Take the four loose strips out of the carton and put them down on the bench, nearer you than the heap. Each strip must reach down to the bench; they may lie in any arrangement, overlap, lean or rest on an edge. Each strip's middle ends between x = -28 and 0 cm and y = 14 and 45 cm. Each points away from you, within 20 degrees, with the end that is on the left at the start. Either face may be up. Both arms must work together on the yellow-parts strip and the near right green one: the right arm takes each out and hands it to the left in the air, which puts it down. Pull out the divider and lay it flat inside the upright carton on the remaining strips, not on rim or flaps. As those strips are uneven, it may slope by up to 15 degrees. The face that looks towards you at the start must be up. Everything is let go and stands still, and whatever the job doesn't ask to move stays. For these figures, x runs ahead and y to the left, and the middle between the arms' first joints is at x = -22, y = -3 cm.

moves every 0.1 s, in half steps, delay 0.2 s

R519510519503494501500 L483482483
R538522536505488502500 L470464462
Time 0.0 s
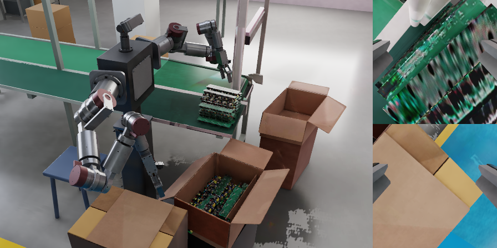C534 R472760512527596489532480407082e422716482 L560742727526596489533480408082e542703777

R565536558507480502494 L457464420497500510500e537434436
R583546575508474504494e557518529 L448470387496498518500e536426420
R591548585510472505492e562516533 L451482373496496525500
R595546583510470503495 L452496364495494529500
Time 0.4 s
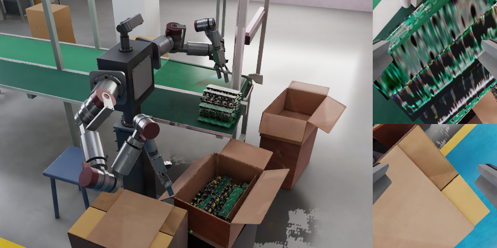C534 R482766521526597496544485411079e429721486 L552737716521597489538481409082e547696767

R594548586510472503493 L450508363495492527500e507476411
R592550587510472505495 L449514365497494527500e500480415
R592550587510470505492 L453522370495494523500
R592550587512472504495e562518576 L450528369496494520500
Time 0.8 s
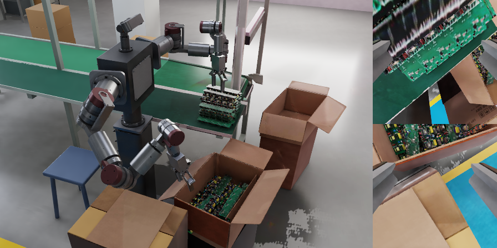C534 R502776539522597509563493423071e443725496 L542737688501599486546487412082e550690748

R587560584510474505493e556520582 L451532371498496520493
R580572582510474505495 L451536371498496518493
R559594560508480504495 L449538372496494518491
R538612537505486502500 L449538374496496518495
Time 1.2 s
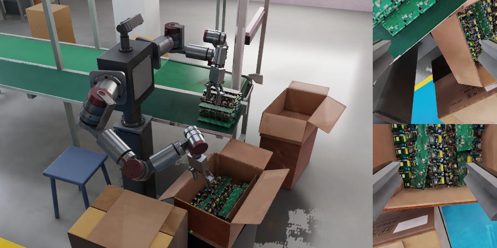C534 R519786554516597519577500437064e454728509 L533742664487598483551492415080e548690731

R510612511503494503500 L454532387499496515494
R490604495e474538524 L458528398498496513500
R485576488e476532517 L472520425497498510500
R487554492 L481512452500498506500
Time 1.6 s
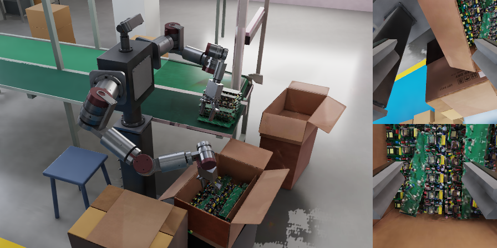C534 R529807564512596526584504447059e458731520 L523750639474595481556498417072e541692713

R494528496 L491504475
R497508497 L499500492
R498502494 L503498497
R498504494 L503498497
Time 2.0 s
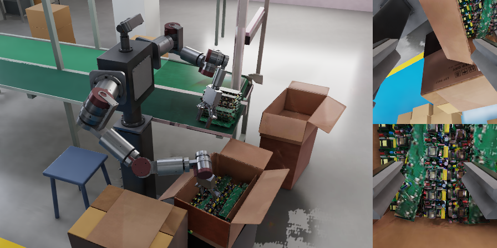C534 R527818563512596526584504446059e455735522 L518754628469593480556501417070e535690704

R498504494
R498502494
R500502494
R501504496
R499504496
R498502494
R500502494
R500504494
R499502496
R499502496
R500502494
R500504494
R498504494
R498502494
R500502494
R501502496
R499502496
R498502494
R500504494
R500504494
R498502494
R498502494
R501502496
R501504496
R501504496 Le510476511
R498502494 Le517446519
R498502494 L507498502e515434520
R500504494 L507496502e510432516
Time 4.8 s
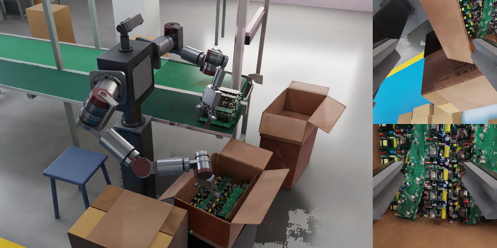C534 R526818563512596526584504446059e455735522 L517754627469593480556501417070e536687704

R500502494 L506496500e501430510
R498502494 L506494500e498442505
R498504494 L506496500
R499504496 L504496499
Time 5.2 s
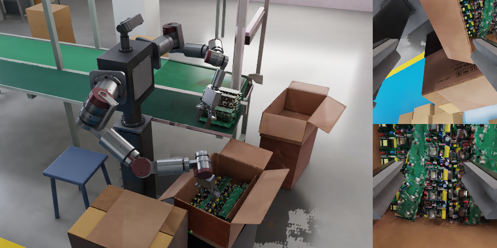C534 R527818563512596526584504446059e455735522 L517754627469593480556501417070e537674707

R501502496
R500502494
R500502494
R498504494
R498504494
hold
R497522491
R493542486
R485566480
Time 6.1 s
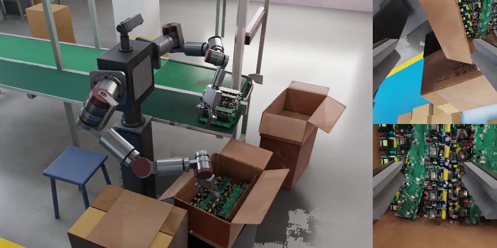C534 R527819562512596526584504446059e454736523 L518754627470593480556501417070e537671707

R483584474500504500500
R485578480
R487566488
R495546498
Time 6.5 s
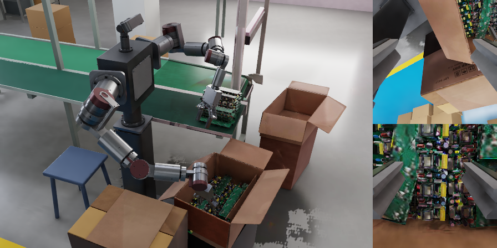C534 R525833557513596525583503445059e452739523 L518754627470593480556501417070e537671707

R499532503
R501516504500500500460
R501506502500500500460
R497502499498500501460
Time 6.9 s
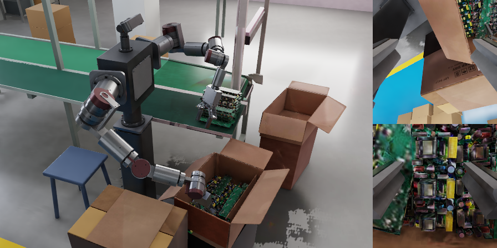C534 R523843557512596525583504445053e451740527 L518754627470593480556501417070e537671707

R501502497498500501460
R502500499500500500460
R502500499499502498460
hold
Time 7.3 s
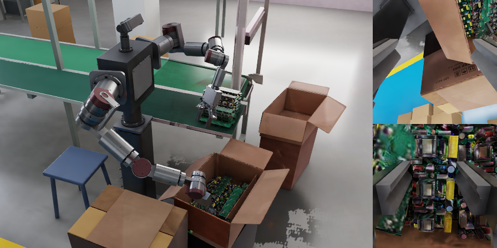C534 R523843557511596525583505445045e452740527 L518754627470593480556501417070e537671707

hold
hold
hold
R503474501
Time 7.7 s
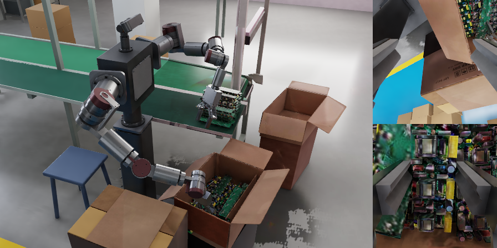C534 R523843558513596525583504445045e451740527 L518754627470593480556501417070e537671707

R506448504
R510414505
R513388506
R518376504
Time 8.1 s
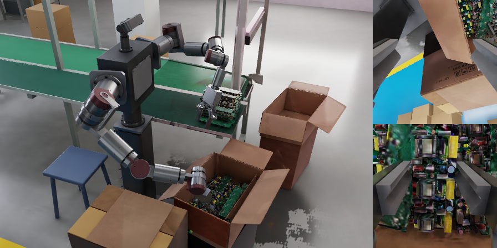C534 R523835559512596525583504444045e451739525 L518754627470593480556501417070e537671707

R518374504
R515372514
R512372521501500497490
R501382544503506497490
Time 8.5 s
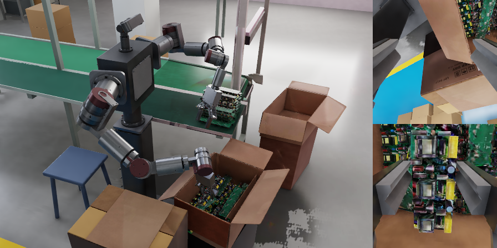C534 R526810560512596525583504444045e455734520 L518754627470593480556501417070e537671707

R488392563503510497490e522490533
R471416586503512497490e513508550
R460438605503516497490
R452454612502514495490
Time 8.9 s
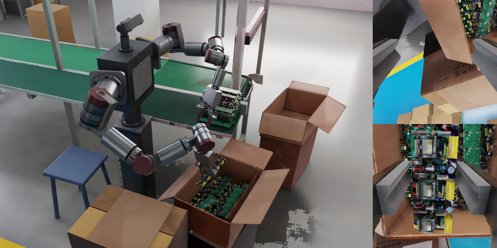C534 R525785571516595525578504438045e460729523 L518754627470593480556501417070e537671707

R451460615504516494490
R450462617504516494490
R448462618504516494490e501514599
R453468603505512496490e498508596
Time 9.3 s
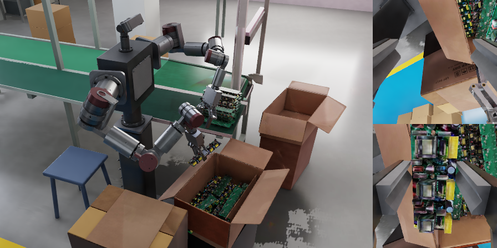C534 R515775594522594525568503427045e462732536 L518754627470593480556501417070e537671707

R458472593503510497490
R472478565501508497490
R482484545501504497490
R492492520
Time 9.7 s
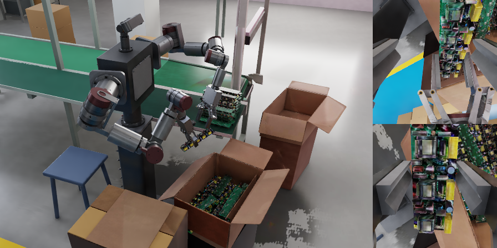C534 R506769613527593524560504420045e462734553 L518754627470593480556501417070e537671707

R496498508
hold
hold
L494516496
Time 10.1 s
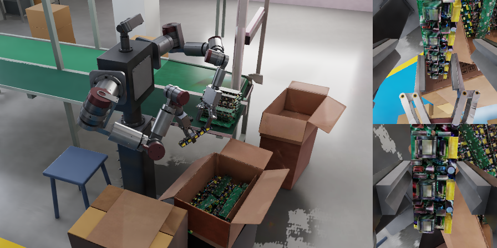C534 R504768617528593525559504419045e462733557 L518754627470593480556501417070e537671707

L490534491
L488546489500500500493
L485552488500500500493
L486540490500500500494
L489528493
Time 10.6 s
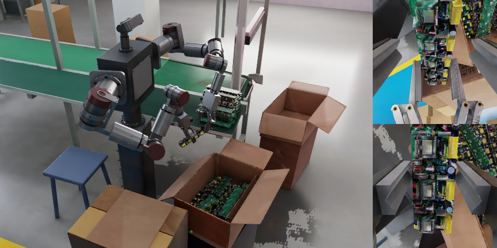C534 R504768617528593525558504419045e462733557 L517760625470593479556500417066e536674706

L495516498500500500460
L496510499500500500460
L497506499500500500460
L500502500501500502460
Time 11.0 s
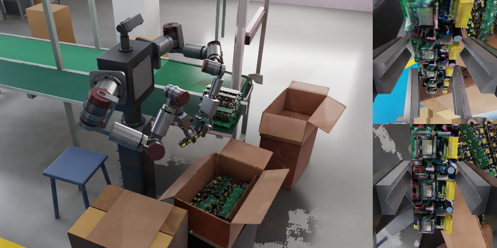C534 R504768617528593524558504419045e462733557 L515765624470593479556500417048e536677704

L500502500500500500460
L500502500500500500460
hold
hold
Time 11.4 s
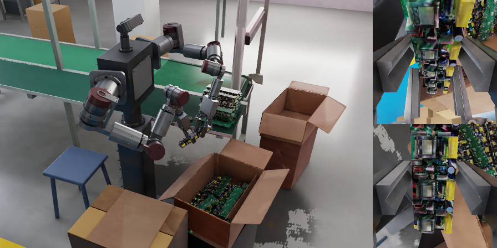C534 R504768617528593524558503419045e462733557 L515766623470593479556500417045e535677704

hold
hold
R500498500500500500522
R500498500500500500522
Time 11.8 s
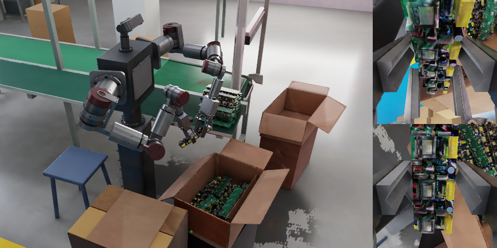C534 R504768617528593524558503419045e462733557 L515766623470593479556500417045e535677704

R492466494500500500519
R485436488
R514450449 L484492527499510504490
R544476408500498500500 L469486551497522510490
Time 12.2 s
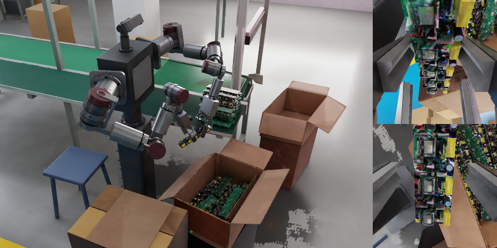C534 R503763616528593524558503419066e463731557 L515766623470593479556500417045e536678705

R547528392495500504500 L457476583495536517490
R538570396492498507500 L443470609495548521490
R530588398491496510500 L437472617495548521490
R528592399493498509500 L433476619496548520490
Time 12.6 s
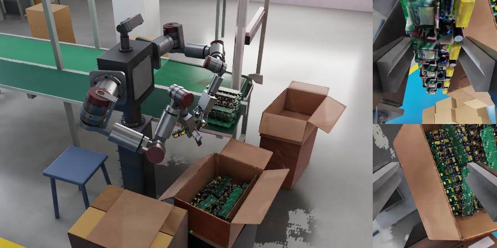C534 R511762599527594523561502421066e465729546 L507762637458589485535501406045e541679713

R524598405493498509500 L431492617497546516490
R521604410493498509500 L426504617498542511490
R515612423494498506500 L425520613498538507490
R507620434494500506500 L424532609501534502490
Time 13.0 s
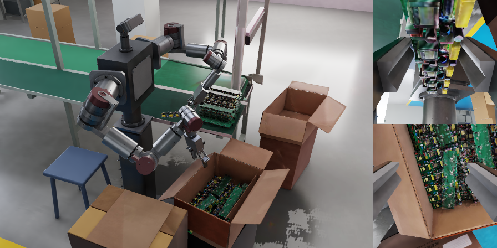C534 R517782580520596519565501424066e459735532 L492759663444583501499501400045e546683724

R497628455 L430534597501530502490
R489630470 L439532585501526502490
R483618481 L455522560500518500490
R483604487 L471514540500512500490
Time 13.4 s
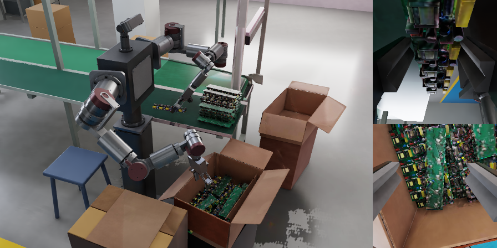C534 R519807569517597516566501425066e450740527 L476765685444582515474500404045e548688730

R487574494 L487508517
R490550497 L495502504
R496524499
R496506499
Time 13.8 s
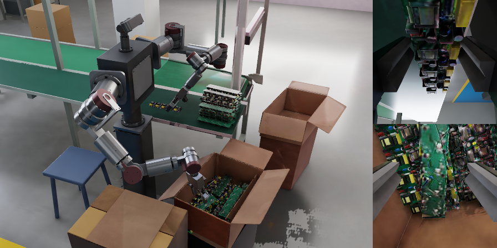C534 R517826566517597516565501424066e443745527 L471768692446582520467500406045e548690731

hold
hold
hold
R503524503 L502516499
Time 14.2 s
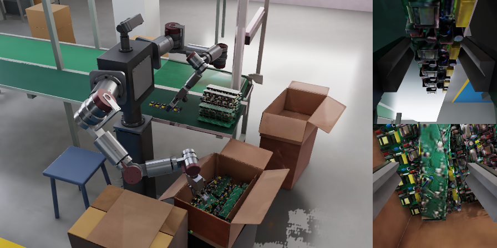C534 R517828566517597516566501424066e443746527 L471768692446582519467500406045e548691731

R508548506 L503532501498502501490
R509560507501500497500 L501540502
R510566509 L501544502
R503552508 L501536502
R503534508 L498526501
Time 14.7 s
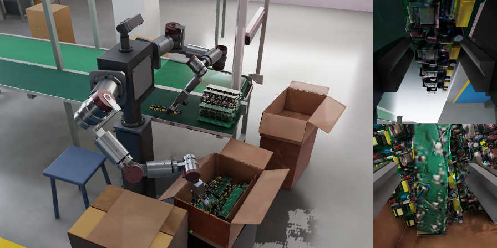C534 R519838566518597516565500424066e443746530 L471774692446582519466499406045e547694731

R501518504500500500460 L498514501500500500514
R499506503500500500460 L500504500500500500512
R500502500500500500460 L500500500500500500510
R499500498500500500460
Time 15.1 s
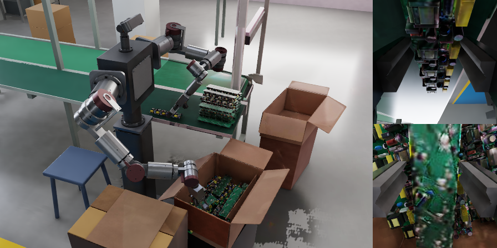C534 R518845567518597516566500424049e443747533 L471779692446582519466499406049e547697731

R500496500500500500460
R500498500500500500460
hold
hold
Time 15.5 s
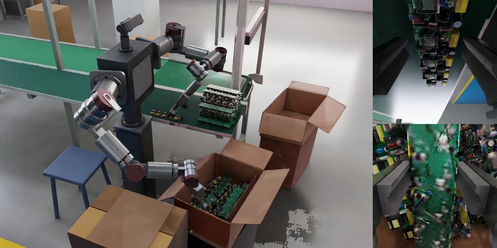C534 R518844567518597516566500425045e443747533 L471779692446582519466499406055e547697731

R503472501 L502478499
R506444504 L504454499
R513408506 L512424479499492498500
R516378509 L517404462501482496500
R520366508 L534418433500468489500
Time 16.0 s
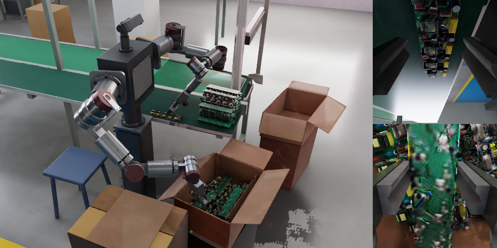C534 R518836569517597516566501425045e444746531 L471772691445581519467500405055e547693731

R520366508 L549440411499456485500
R517366519 L564464405500458487500
R514366529 L576480408500462489500
R505378556501502497490 L583488410500464489506
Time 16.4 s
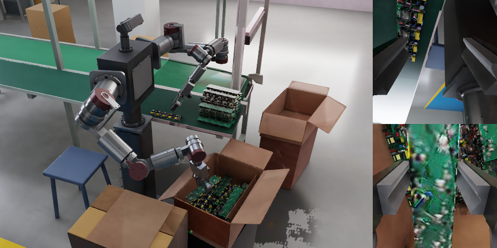C534 R521809570517597516565501424045e452740529 L480757677448585506494503400055e548681730

R496390580502504495490 L583492411500466489506
R484414605502502495490 L583494411500466489507
R476434619504504494490 L584496413500466489505
R470446627504504494490 L582496414501466491505
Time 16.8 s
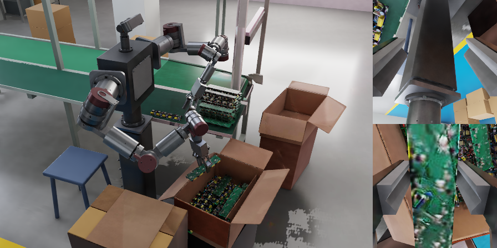C534 R521785583519597516563501422045e461733537 L497755657455589493522503402059e546676725

R469452629504502494490e505492604 L580496415501466491500
R471458616502502495490e499490600 L568496428501470491500
R471462605502504495490 L559496437502476493500
R480472575 L540498456501484496500
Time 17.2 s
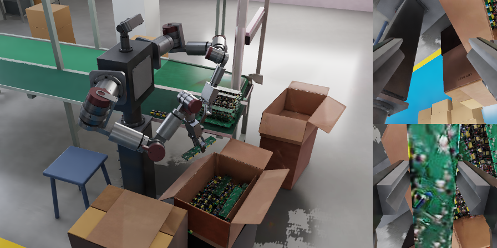C534 R515773608523596518559501419045e464730554 L515754639464592483546502411064e543673717

R486482550501500497490 L524500472501490496500
R493492523 L512500485
R499496509 L502498495
hold
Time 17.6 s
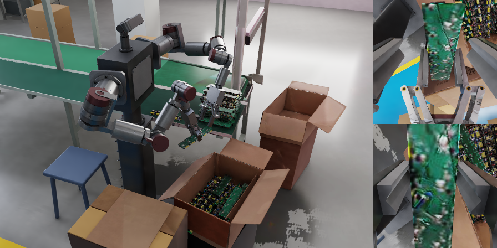C534 R512769621526595518557500418045e464728565 L522754631469593480556501417064e539672711

hold
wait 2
L494516496
L488532491
L484544491500498500500
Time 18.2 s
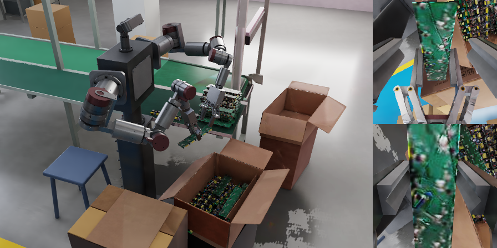C534 R511768623526595519558500418045e464728566 L523754630470593480556500417064e539672710

L482550490
L487540492
L490528495
L492516496500498500460
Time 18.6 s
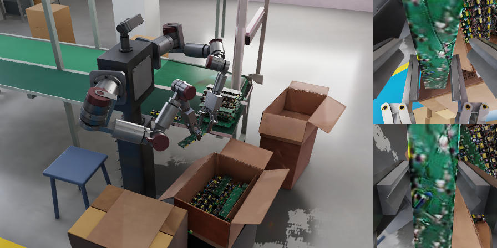C534 R511768623526595519558500418045e464728566 L520762628470593479557500418064e539675709

L495510498500498500460
L499504498500500500460
L500502500500500500460
L500500500500500500460
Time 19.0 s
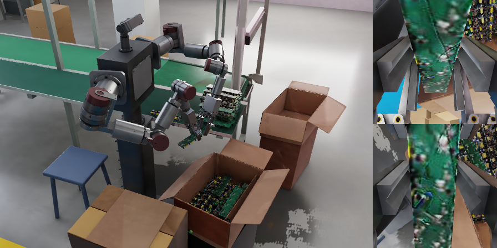C534 R511768622526595518558500418045e464728566 L519766627470593479558500418045e538677708

L500500500500500500460
R499500498500500500523
R499498498500500500523
R492466494500498500519
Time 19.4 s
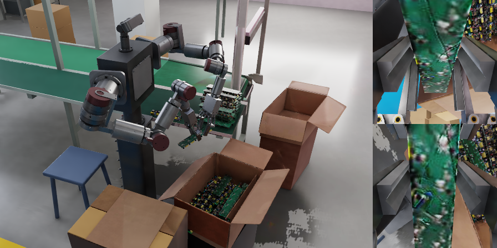C534 R511768622526595518558500418045e464727566 L519766627470593479557500418045e538677708

R484436491
R516450454501496497500 L486494526498512507490
R550474419501494497500 L473488550498524511490
R561526407499486496500 L458482580495538517490
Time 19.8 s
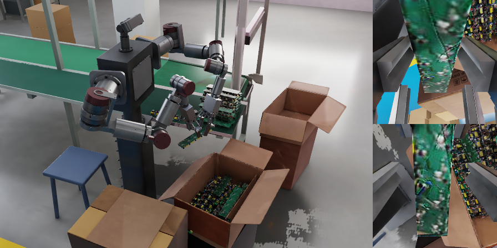C534 R510760620526595519559500419066e466725565 L518766628469593479556500417045e539678709

R559566414498474494500 L441474605493552522490
R556588417498472494500 L436476614495552523490
R554594420500472494500e463544430 L434480614496550520490
R549600428500472494495e462540446 L429488612497546516490
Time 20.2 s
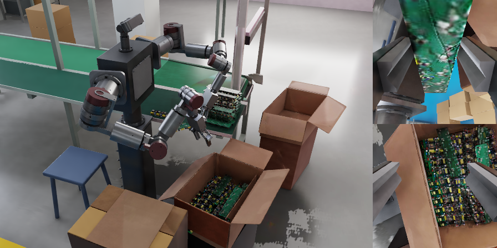C534 R521764605527594522570497428066e468726551 L509762643455588487530501404045e544680717

R545606434499474496495 L424494611498542511490
R537614447499478496495 L419502609498536507490
R531618462499484496500 L419510607499530503490
R519624483500492500500 L423514607500530500490
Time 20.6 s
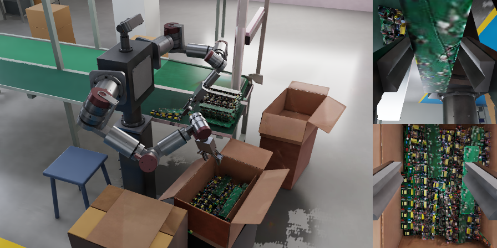C534 R534788589526592528586491449061e460734538 L491759671443582506490500401045e547685728

R511624502501496502500 L428516608500528500490
R503610514 L459524601500518500490
R499594515 L491530594500512500490
R501564515 L504524566
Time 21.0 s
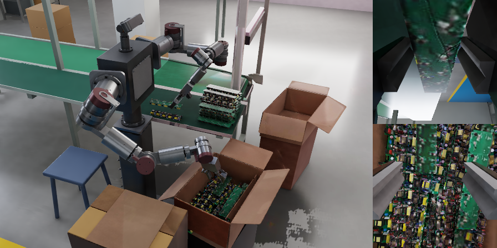C534 R539813586525592529589490455060e456738538 L476762694445582518469500405045e549688736

R500542511 L510518541
R500520506 L507510519
R499504503 L502502506
hold
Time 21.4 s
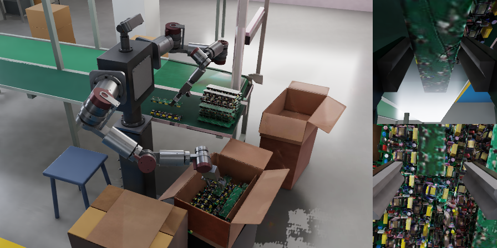C534 R538826588525592530589491455060e456740543 L476767706446582520466500406045e550691746

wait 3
R504522505497502499500 L500516500
R509544507 L499534498
R508556512 L500540500
R512560515498502501500 L498542501
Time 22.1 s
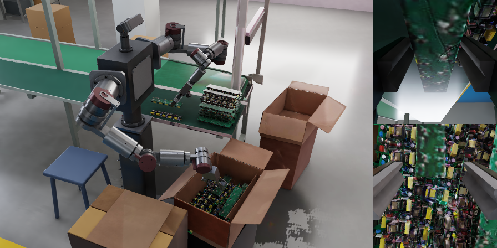C534 R539830588525592529588490454060e456739545 L476769706446582520466500406045e550692747

R508548512 L498534501
R508528512 L498526501e494524508
R505514507500500500460 L498514501498498501514e495520510
R504502505500500500460 L497506503498498501512
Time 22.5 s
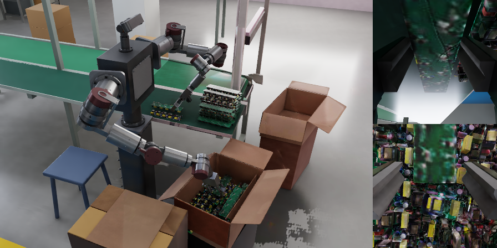C534 R540842590525593527588490454060e460736552 L477777706446582519466500406045e549697747

R501500502500500500460 L501502502500500500510
R501500502500500500460
R500500500500500500460
hold
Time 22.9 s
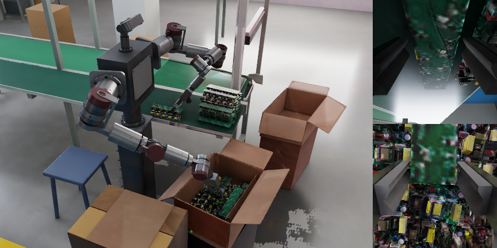C534 R540843591525593527588490454047e462734554 L476778707445582519467499406054e548699748

hold
hold
hold
R499474496 L502472499
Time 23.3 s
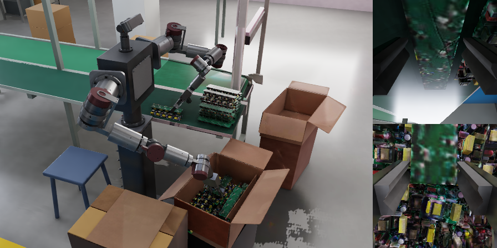C534 R540843591525593527588490454047e461734554 L476778706445582519467499406054e548698748

R497448492 L503444497
R495418480 L504424463499492498500
R491394475 L502414432501484496500
R491384469 L506432401499476492500
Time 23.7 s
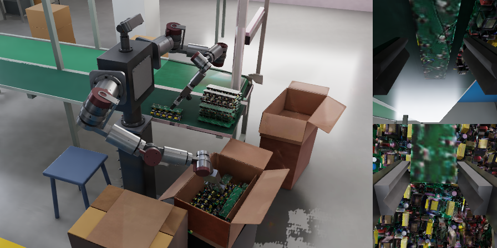C534 R540834591525593528588490454047e459737549 L476771705445581518468500405054e549695746

R494378470 L508452378499470490500
R490376476499502498490 L536468377500466489500
R486376484501504497490 L560478386500464489500
R470386511507510491490 L581488398500462489506
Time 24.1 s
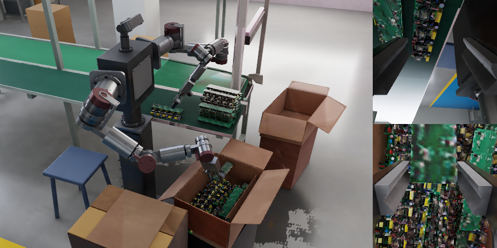C534 R538809586525593527588490454047e457738539 L479758684447584508489502401054e549685736

R453396535512518485490 L594496406500462489506
R432428560515524482490 L601498412502462489507
R423452578516528480490 L601498414502464489500
R417466590518526479490 L599498414500464489505
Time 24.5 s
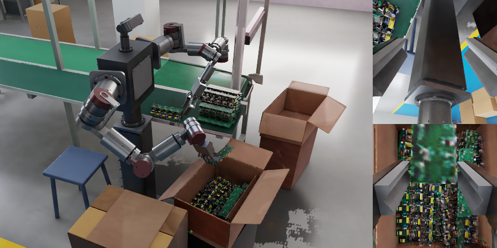C534 R531784590536588530581487442047e453740536 L497756662453588494518503402059e548679729

R415472595520526478490 L601500414500462489500
R423478584517524481490 L588500425501468491505
R434482572514522485490 L575498436501472491500
R453486553511514490490 L552500454502480493500
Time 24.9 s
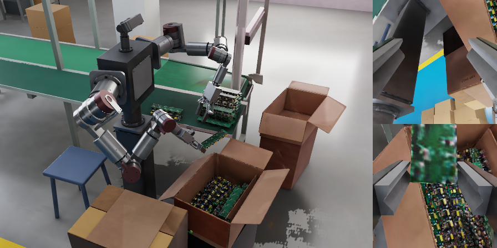C534 R515776608556577531563484424047e437751543 L518756644463591483545502411064e545676721

R466492537506508494490 L536500468501488496500
R486496515503506497490 L516500484500494500500
R496498508 L502500495
hold
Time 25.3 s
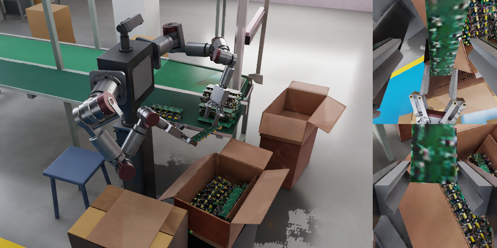C534 R506773618565570530554485417047e426755551 L529756635469593479556500417066e542674714

hold
hold
L494514496
L488532491
L486544490
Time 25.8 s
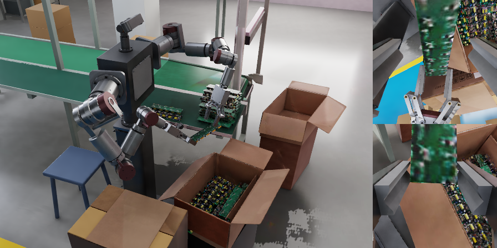C534 R506773618565570530554486417047e425755552 L529756634469593479557500418066e541675713

L483550489
L486540490500500500496
L489528493
L494516496500500500460
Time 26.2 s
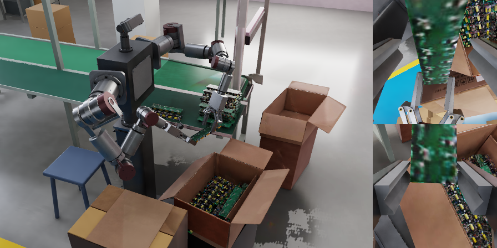C534 R506773618565570530554486417047e425755552 L526764632469593479556500417066e541679712

L497510499500500500460
L498504501500500500460
L500502500500500500460
L500502500500500500460
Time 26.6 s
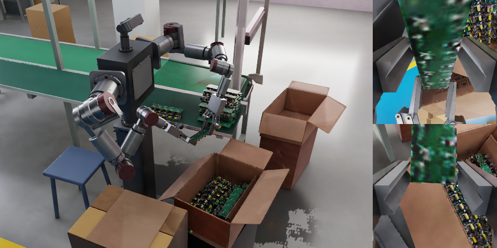C534 R506773618565570530554486417047e425755552 L525768631469593479556500417046e540681711

L500500500500500500460
hold
R499500498500500500521
R497498499500500500521
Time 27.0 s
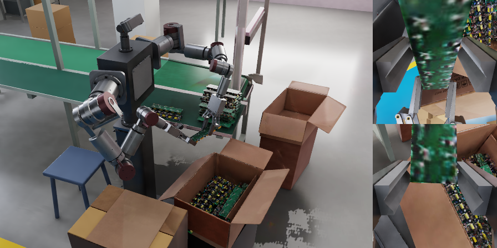C534 R506774618565570530554486417047e425755552 L525768631469593479556500417046e540681711

R492466496500500500517
R487436494
R522444454497496499500 L479494520499512504490
R553468414494494502500 L458488538497522510490
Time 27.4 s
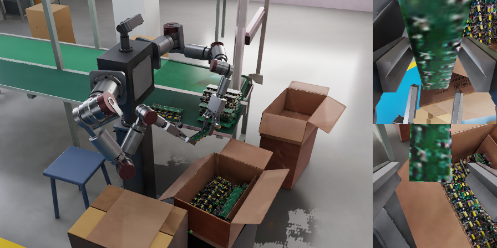C534 R505769617565570529553486416066e427755552 L525768631469593479556500417046e540681712

R569516395485492505500 L433480564496534514490
R574552402477486506500 L413474583496544518490
R575568400474484509500 L408472589495546521490
R574570402474484509500e534472422 L408472594494548519490
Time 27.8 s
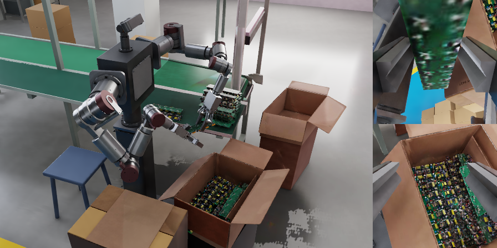C534 R515767601561574528559481422066e437751545 L513765641458590485537502407046e543682717

R573572407475484509495e530472434 L413480602497544516490
R573576407475484507495 L421488606498540511490
R566588416479488507495 L427498612498538507490
R560594424483490506500 L435506616499534504490
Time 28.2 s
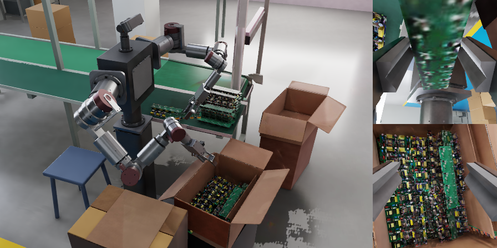C534 R531783582553583521571471436063e443746531 L494760662445583500502501400046e547685725

R550608438489494504500 L440510620501530502490
R544616451494498502500 L447512622500528500490
R532610465 L470518625500524500490
R522600473 L488522629501518502490
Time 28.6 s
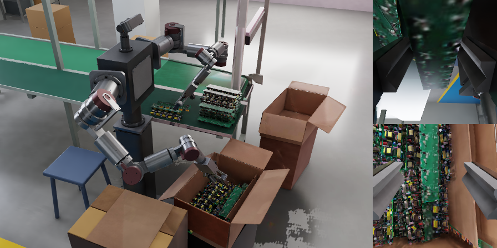C534 R544804567549586515576466444060e445744527 L480761688444582514476500403046e549689736

R514572485 L511522615501506502490
R508546493 L526522599
R505522496 L524518568
R502504499 L516512545
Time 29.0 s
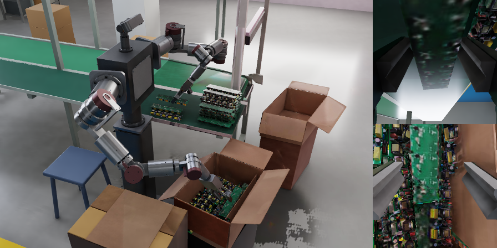C534 R548823561549586514576466444060e444745529 L479765713446582520466500406046e549692753

L507504521
L502500506
Le498510501
Le498510501
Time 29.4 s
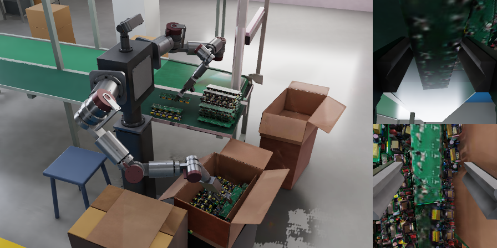C534 R548825561548586514576467444060e445745529 L482767721445582519467500406046e548693764

hold
hold
hold
R508520504 L499518498
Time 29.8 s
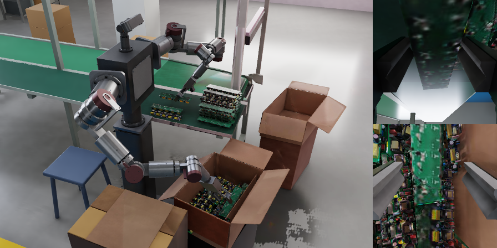C534 R548825561548586514576467444060e445745530 L482767721445582519467500406046e548694765

R515542507500498500500 L499534498
R519552512 L498540501500502500490
R524554513502498499500 L498542501
R517542511 L498534501
R512530509 L498524501e491528505
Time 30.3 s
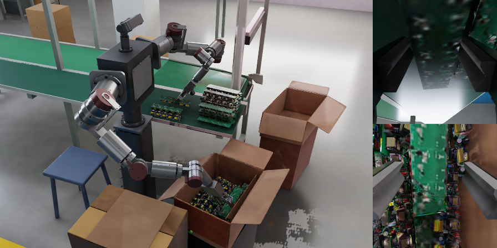C534 R552834562548586515577467446060e448744534 L482774721446582519466500406046e547697764

R506516504500500500460 L498514501500500500514e493524505
R503504503500500500460 L496506501500500500511
R501500502500500500460 L498502501500500500509
R500500500500500500460
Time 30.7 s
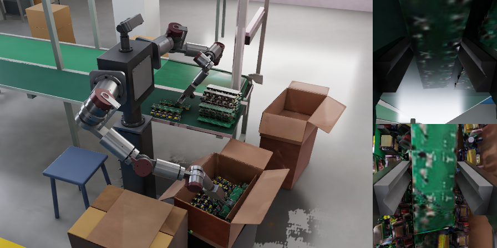C534 R553840563548586515577467446047e451743538 L482778721446582519466500406050e546702764

R500500500500500500460
hold
R493472505 L502472499
R486442509 L506446498
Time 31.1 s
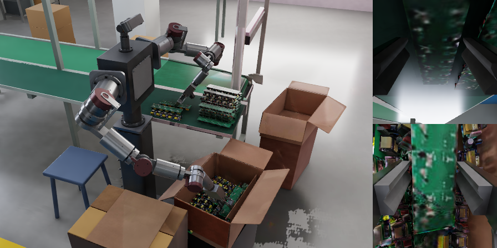C534 R554840563548586515577467446047e451743538 L482779721446582520466500406054e546701764

R478408510 L502430463499494498500
R471384508 L497420431499490496500
R469372509 L488438398498488494500
R469368513 L481462378498484494500
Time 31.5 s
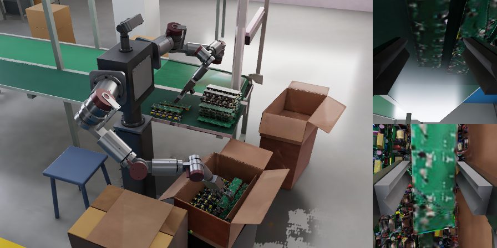C534 R551823567548586516577467446047e448744533 L481767716445582518470501405054e548697760

R462376526500504500490 L487472371498480494500e500480398
R454382539503506501490 L496474372500478494500
R439400562505510502490 L516478376499474492500
R428416580507516502490 L535484376500470489500
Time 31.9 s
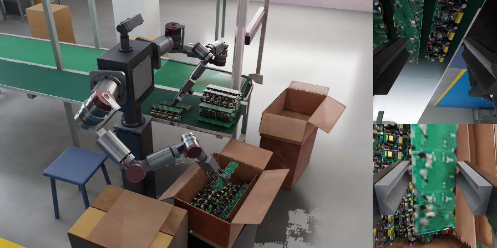C534 R544800570548586515576467444047e447743528 L479759695446584511483502401054e550691743

R421440595507518502490 L556490383500466489506
R417456603509518501490e509506569 L570492391500464489506
R413464609510520503490e507504580 L578496395500464489507
R413466609510520503490 L583496397500464489500
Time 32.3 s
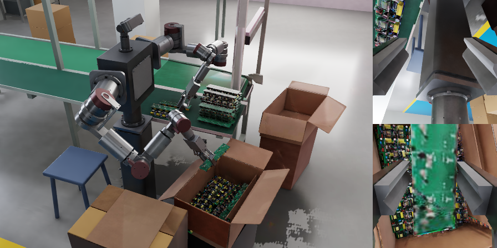C534 R527781588548587513568473432047e451743539 L488755665451587498510503401057e547684727

R423466601510516503490 L583496399500462489505
R430470590510514503490 L583496399500462489500
R448478565506510500490 L571498412501468491505
R467484545503506501490 L560498424501472491500
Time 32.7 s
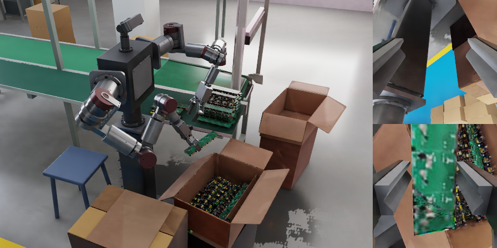C534 R511775606547587512558479421047e451743555 L504755646459590487535503406062e544680719

R485492522e513488512 L542498445500480494500
R496496508e514492493 L525498464501488496500
L513500483
L501498496
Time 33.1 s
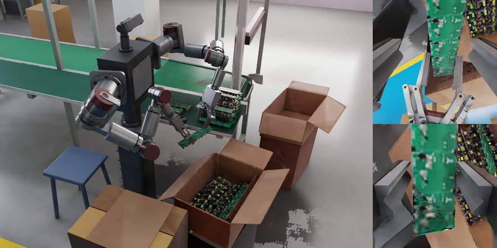C534 R503771617547587512553482417047e451741565 L517755629469593480555501417066e539677709

hold
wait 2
L498516494
L495534491
L488546491
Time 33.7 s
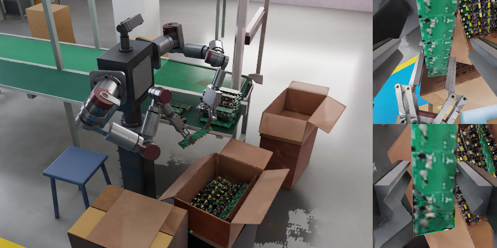C534 R503771616547587512553482417047e452741564 L518755627470593479557500418066e538677708

L485552488498498501500
L488542491498498501496
L494528496
L497516497501500502460
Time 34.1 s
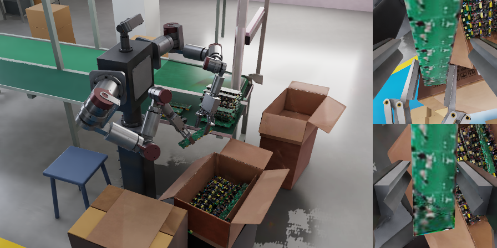C534 R503771616547587512553482417047e452741564 L517763625470593479557499418066e537681706

L496510499501500502460
L497504499500500500460
L500502500500500500460
L500502500500500500460
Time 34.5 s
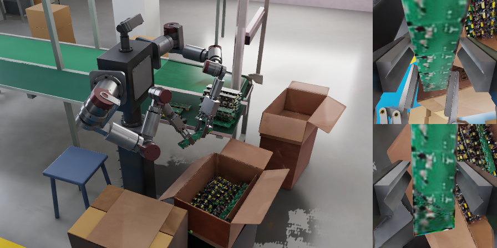C534 R503771616547588511553482417047e452741564 L516767624469593478558500418046e537683706

L500500500500500500460
R498500501500500500520
R498498501500500500520
R490466495502500499517
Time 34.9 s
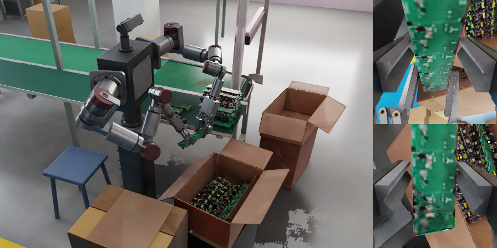C534 R503771616547588511553482417047e452740564 L516767624469593478558500418046e537683706

R480438490
R512448456500498500500 L485494524499512504490
R546468420 L470488549496524508490
R563508402498494501494 L456480581495536515490
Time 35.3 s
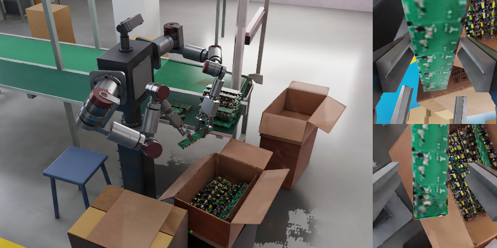C534 R501765615547587512553483417065e454738566 L516767624469593478558500418046e537683706

R568538402497486503494e501512387 L443474605496546518490
R567556400498486507489e490510387 L438474613496548520490
R569560402498486507493 L437474615496548520490
R566562403496488508489 L437482617497544516490
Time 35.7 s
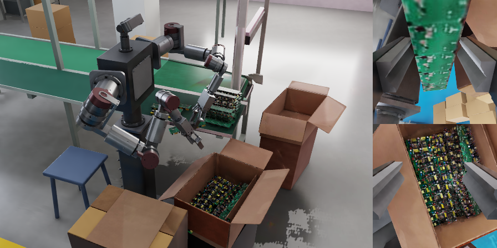C534 R515766596545588515562482423059e458737547 L504762643454588488527501404046e543686717

R566560405496488506492 L435490618498542511490
R567558407498486505489 L438500619498536507490
R564558405498486507493 L438506619499532504490
R564558405498486507489 L441512622501530502490
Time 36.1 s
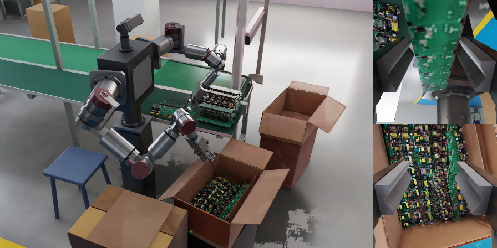C534 R529778577539590518572483433045e455737530 L490759669443582504493500400046e547690727

R568556409499486504493 L445514623500528500490
R566558411499488504490 L468516628500522500490
R566560416498490505493 L491516630500516500490
R557558438499492504494 L518518629500506500490
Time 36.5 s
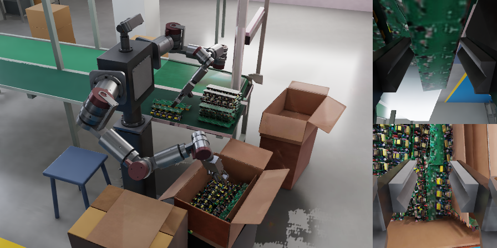C534 R543792557532592522581485443033e457733523 L478761695445582517471500404046e548694740

R547558458 L536520627
R531546479 L540518613
R518530492 L536514602
R508514499 L525510572
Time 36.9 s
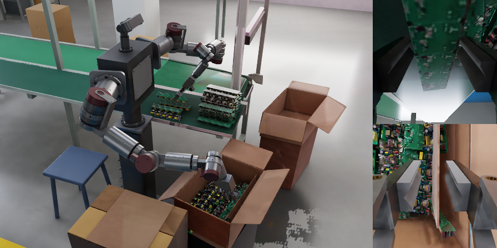C534 R554805545529593523584487448026e464726524 L482765722446582519465499406046e547696764

L515508548
L508504523e488508521
L502500506e497510503
hold
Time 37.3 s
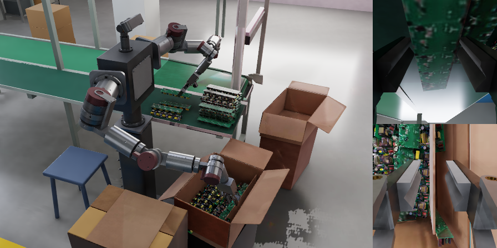C534 R555808544529593523584487447026e466724526 L487767735446582519466500406046e542695781

hold
hold
R501520497497498499500 L500516500
R501542497497498497500 L500532500
R500554500497500497500 L498540501503502501490
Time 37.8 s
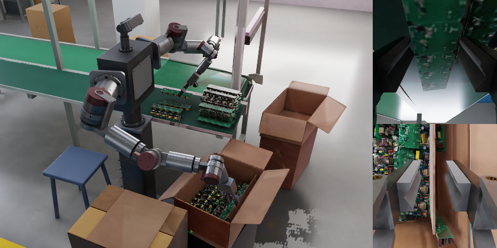C534 R556809544529593523584486448026e466724526 L487768736446582519467500406046e541697781

R497560499 L499542503
R498548501 L496534501
R499532503 L496526501e491524503
R501514502499500498475 L498514501500500500514e491522505
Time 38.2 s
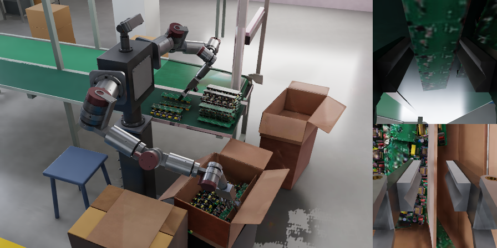C534 R556820543531593521584484449026e466726529 L487776736446582520466501406046e541700781

R501504502499500498475 L496504501501500502511
R498504501500500500488 L498502501500500500509
L501500502
hold
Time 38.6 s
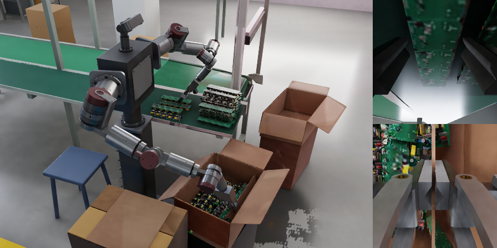C534 R557822544532592521584482449003e466726530 L487778736446581520466501406054e540703781

hold
hold
R501472502 L503472497
R504444505 L505444496
R503408503501500502498 L512418468
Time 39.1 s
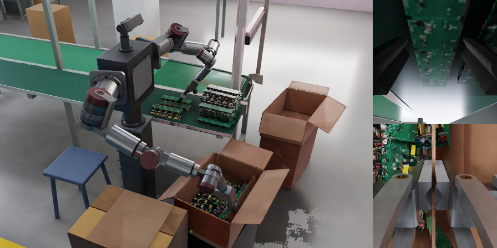C534 R557822544532592521584482449003e466726530 L486778736446582520466500406054e540703781

R503378503 L519400440
R499366504501500504498 L518412424
R491366505502500506498 L517430420
R452406532509498514498 L511452439
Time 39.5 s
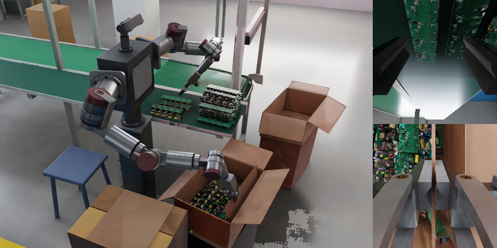C534 R556801546529593522584486448003e466724525 L489760728445581520467501406054e545697772

R411454554517498524498 L508470461
R391496564519498529498 L502486482e504502480
R386518567519500529498e479536518 L501496496
R409548555517500526498e479540524
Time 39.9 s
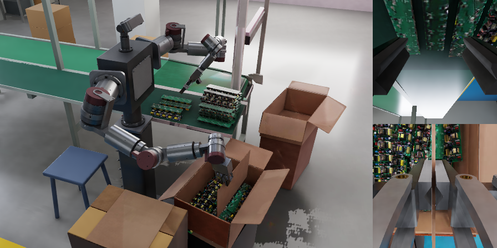C534 R543785554517594530585501447003e467720523 L491751717446582520466500406054e549692760

R434570540514498523498
R462560524509500514498
R485542512505500507498
R494522506
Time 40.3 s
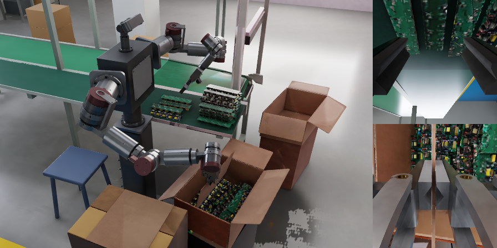C534 R526794563500592540583522448003e464726526 L491751717446582520466500406054e549693759

R499504503
hold
hold
R503518501499500498505
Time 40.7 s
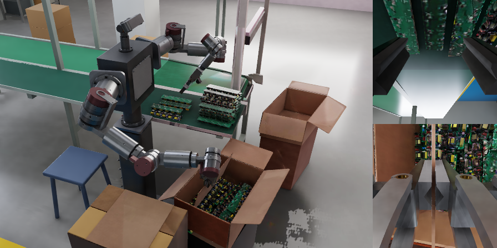C534 R524799564498591541582525449003e463728527 L491751717446582520466500406054e549693759

R503536501
R518532490
R537522479
R548514475498500494500
R548514475497500491505
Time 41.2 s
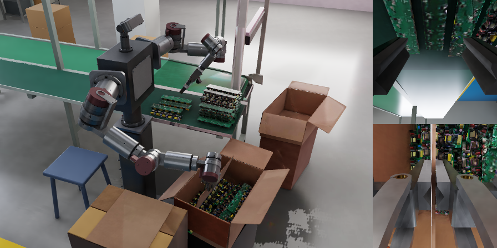C534 R526804563498591542582525449004e464727528 L491751717446582520466500406054e549693759

R546520473493500487505
R546522475490500484505
R544528474490498484505
R540530475491500486505
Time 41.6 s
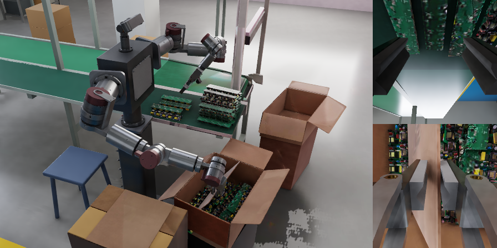C534 R536809558505592539584518448014e469721530 L491751717446582520466500406054e549693759

R539532478491500486505
R536536477491498486505
R529532481492500488529
R523528488492500490527
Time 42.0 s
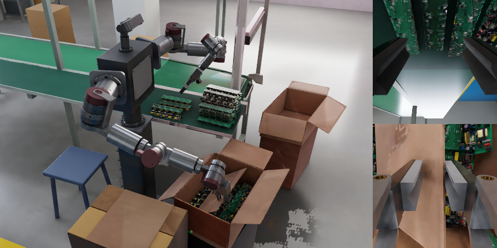C534 R544815553514593533585506447022e470720531 L491751717446582520466500406054e549693759

R511518494496500495519
R502504499
hold
hold
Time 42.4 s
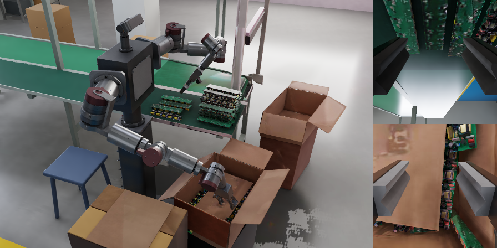C534 R549820550521594528585497447049e470721532 L491751717446582520466500406054e549693759

hold
hold
hold
hold
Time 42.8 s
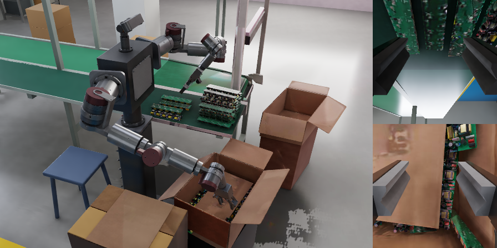C534 R549820550521594528585497447049e470721532 L491751717446582520466500406054e549693759

hold
hold
R498480501500500500506
R498458501499500498506
R485434512499498498509
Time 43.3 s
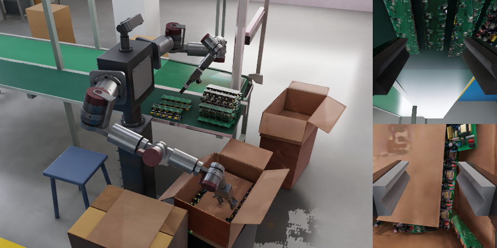C534 R550819550521594528585497447050e469721532 L491751717446582520466500406054e549693759

R472418523502498499506
R459418533
R451420542502500499500
R456434539
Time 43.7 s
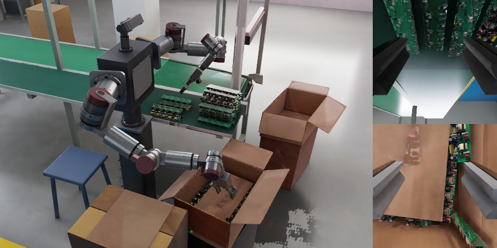C534 R546803554522593529585496448059e464727528 L491751717446582520466500406054e549693759

R463446532501498497500
R474460524
R484476514
R492488507e498504511
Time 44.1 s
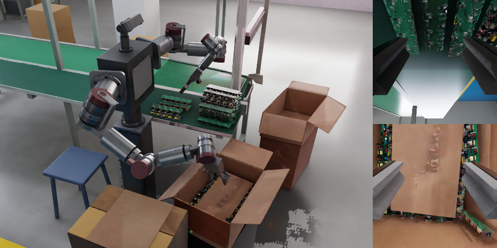C534 R538790562523593530585496448059e459731526 L491751717446582520466500406054e549693759

Re500504511
hold
hold
hold
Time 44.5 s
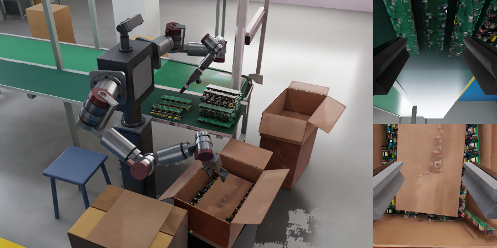C534 R536787563523593530585496448059e459732527 L491751717446582520466500406054e549693759

hold
hold
hold
hold
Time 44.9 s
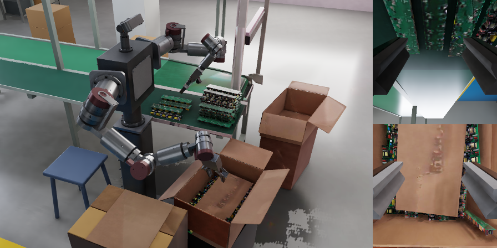C534 R536787563523593530585496448059e459732527 L491751717446582520466500406054e549693759

hold
hold
hold
hold
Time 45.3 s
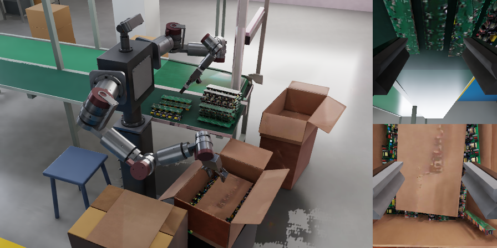C534 R536787563523593530585496448059e459732527 L491751717446582520466500406054e549693759

hold
hold
hold
hold
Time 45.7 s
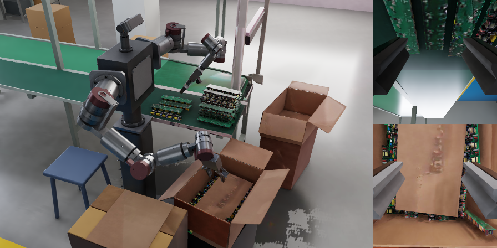C534 R536787563523593530585496448059e459732527 L491751717446582520466500406054e549693759

done
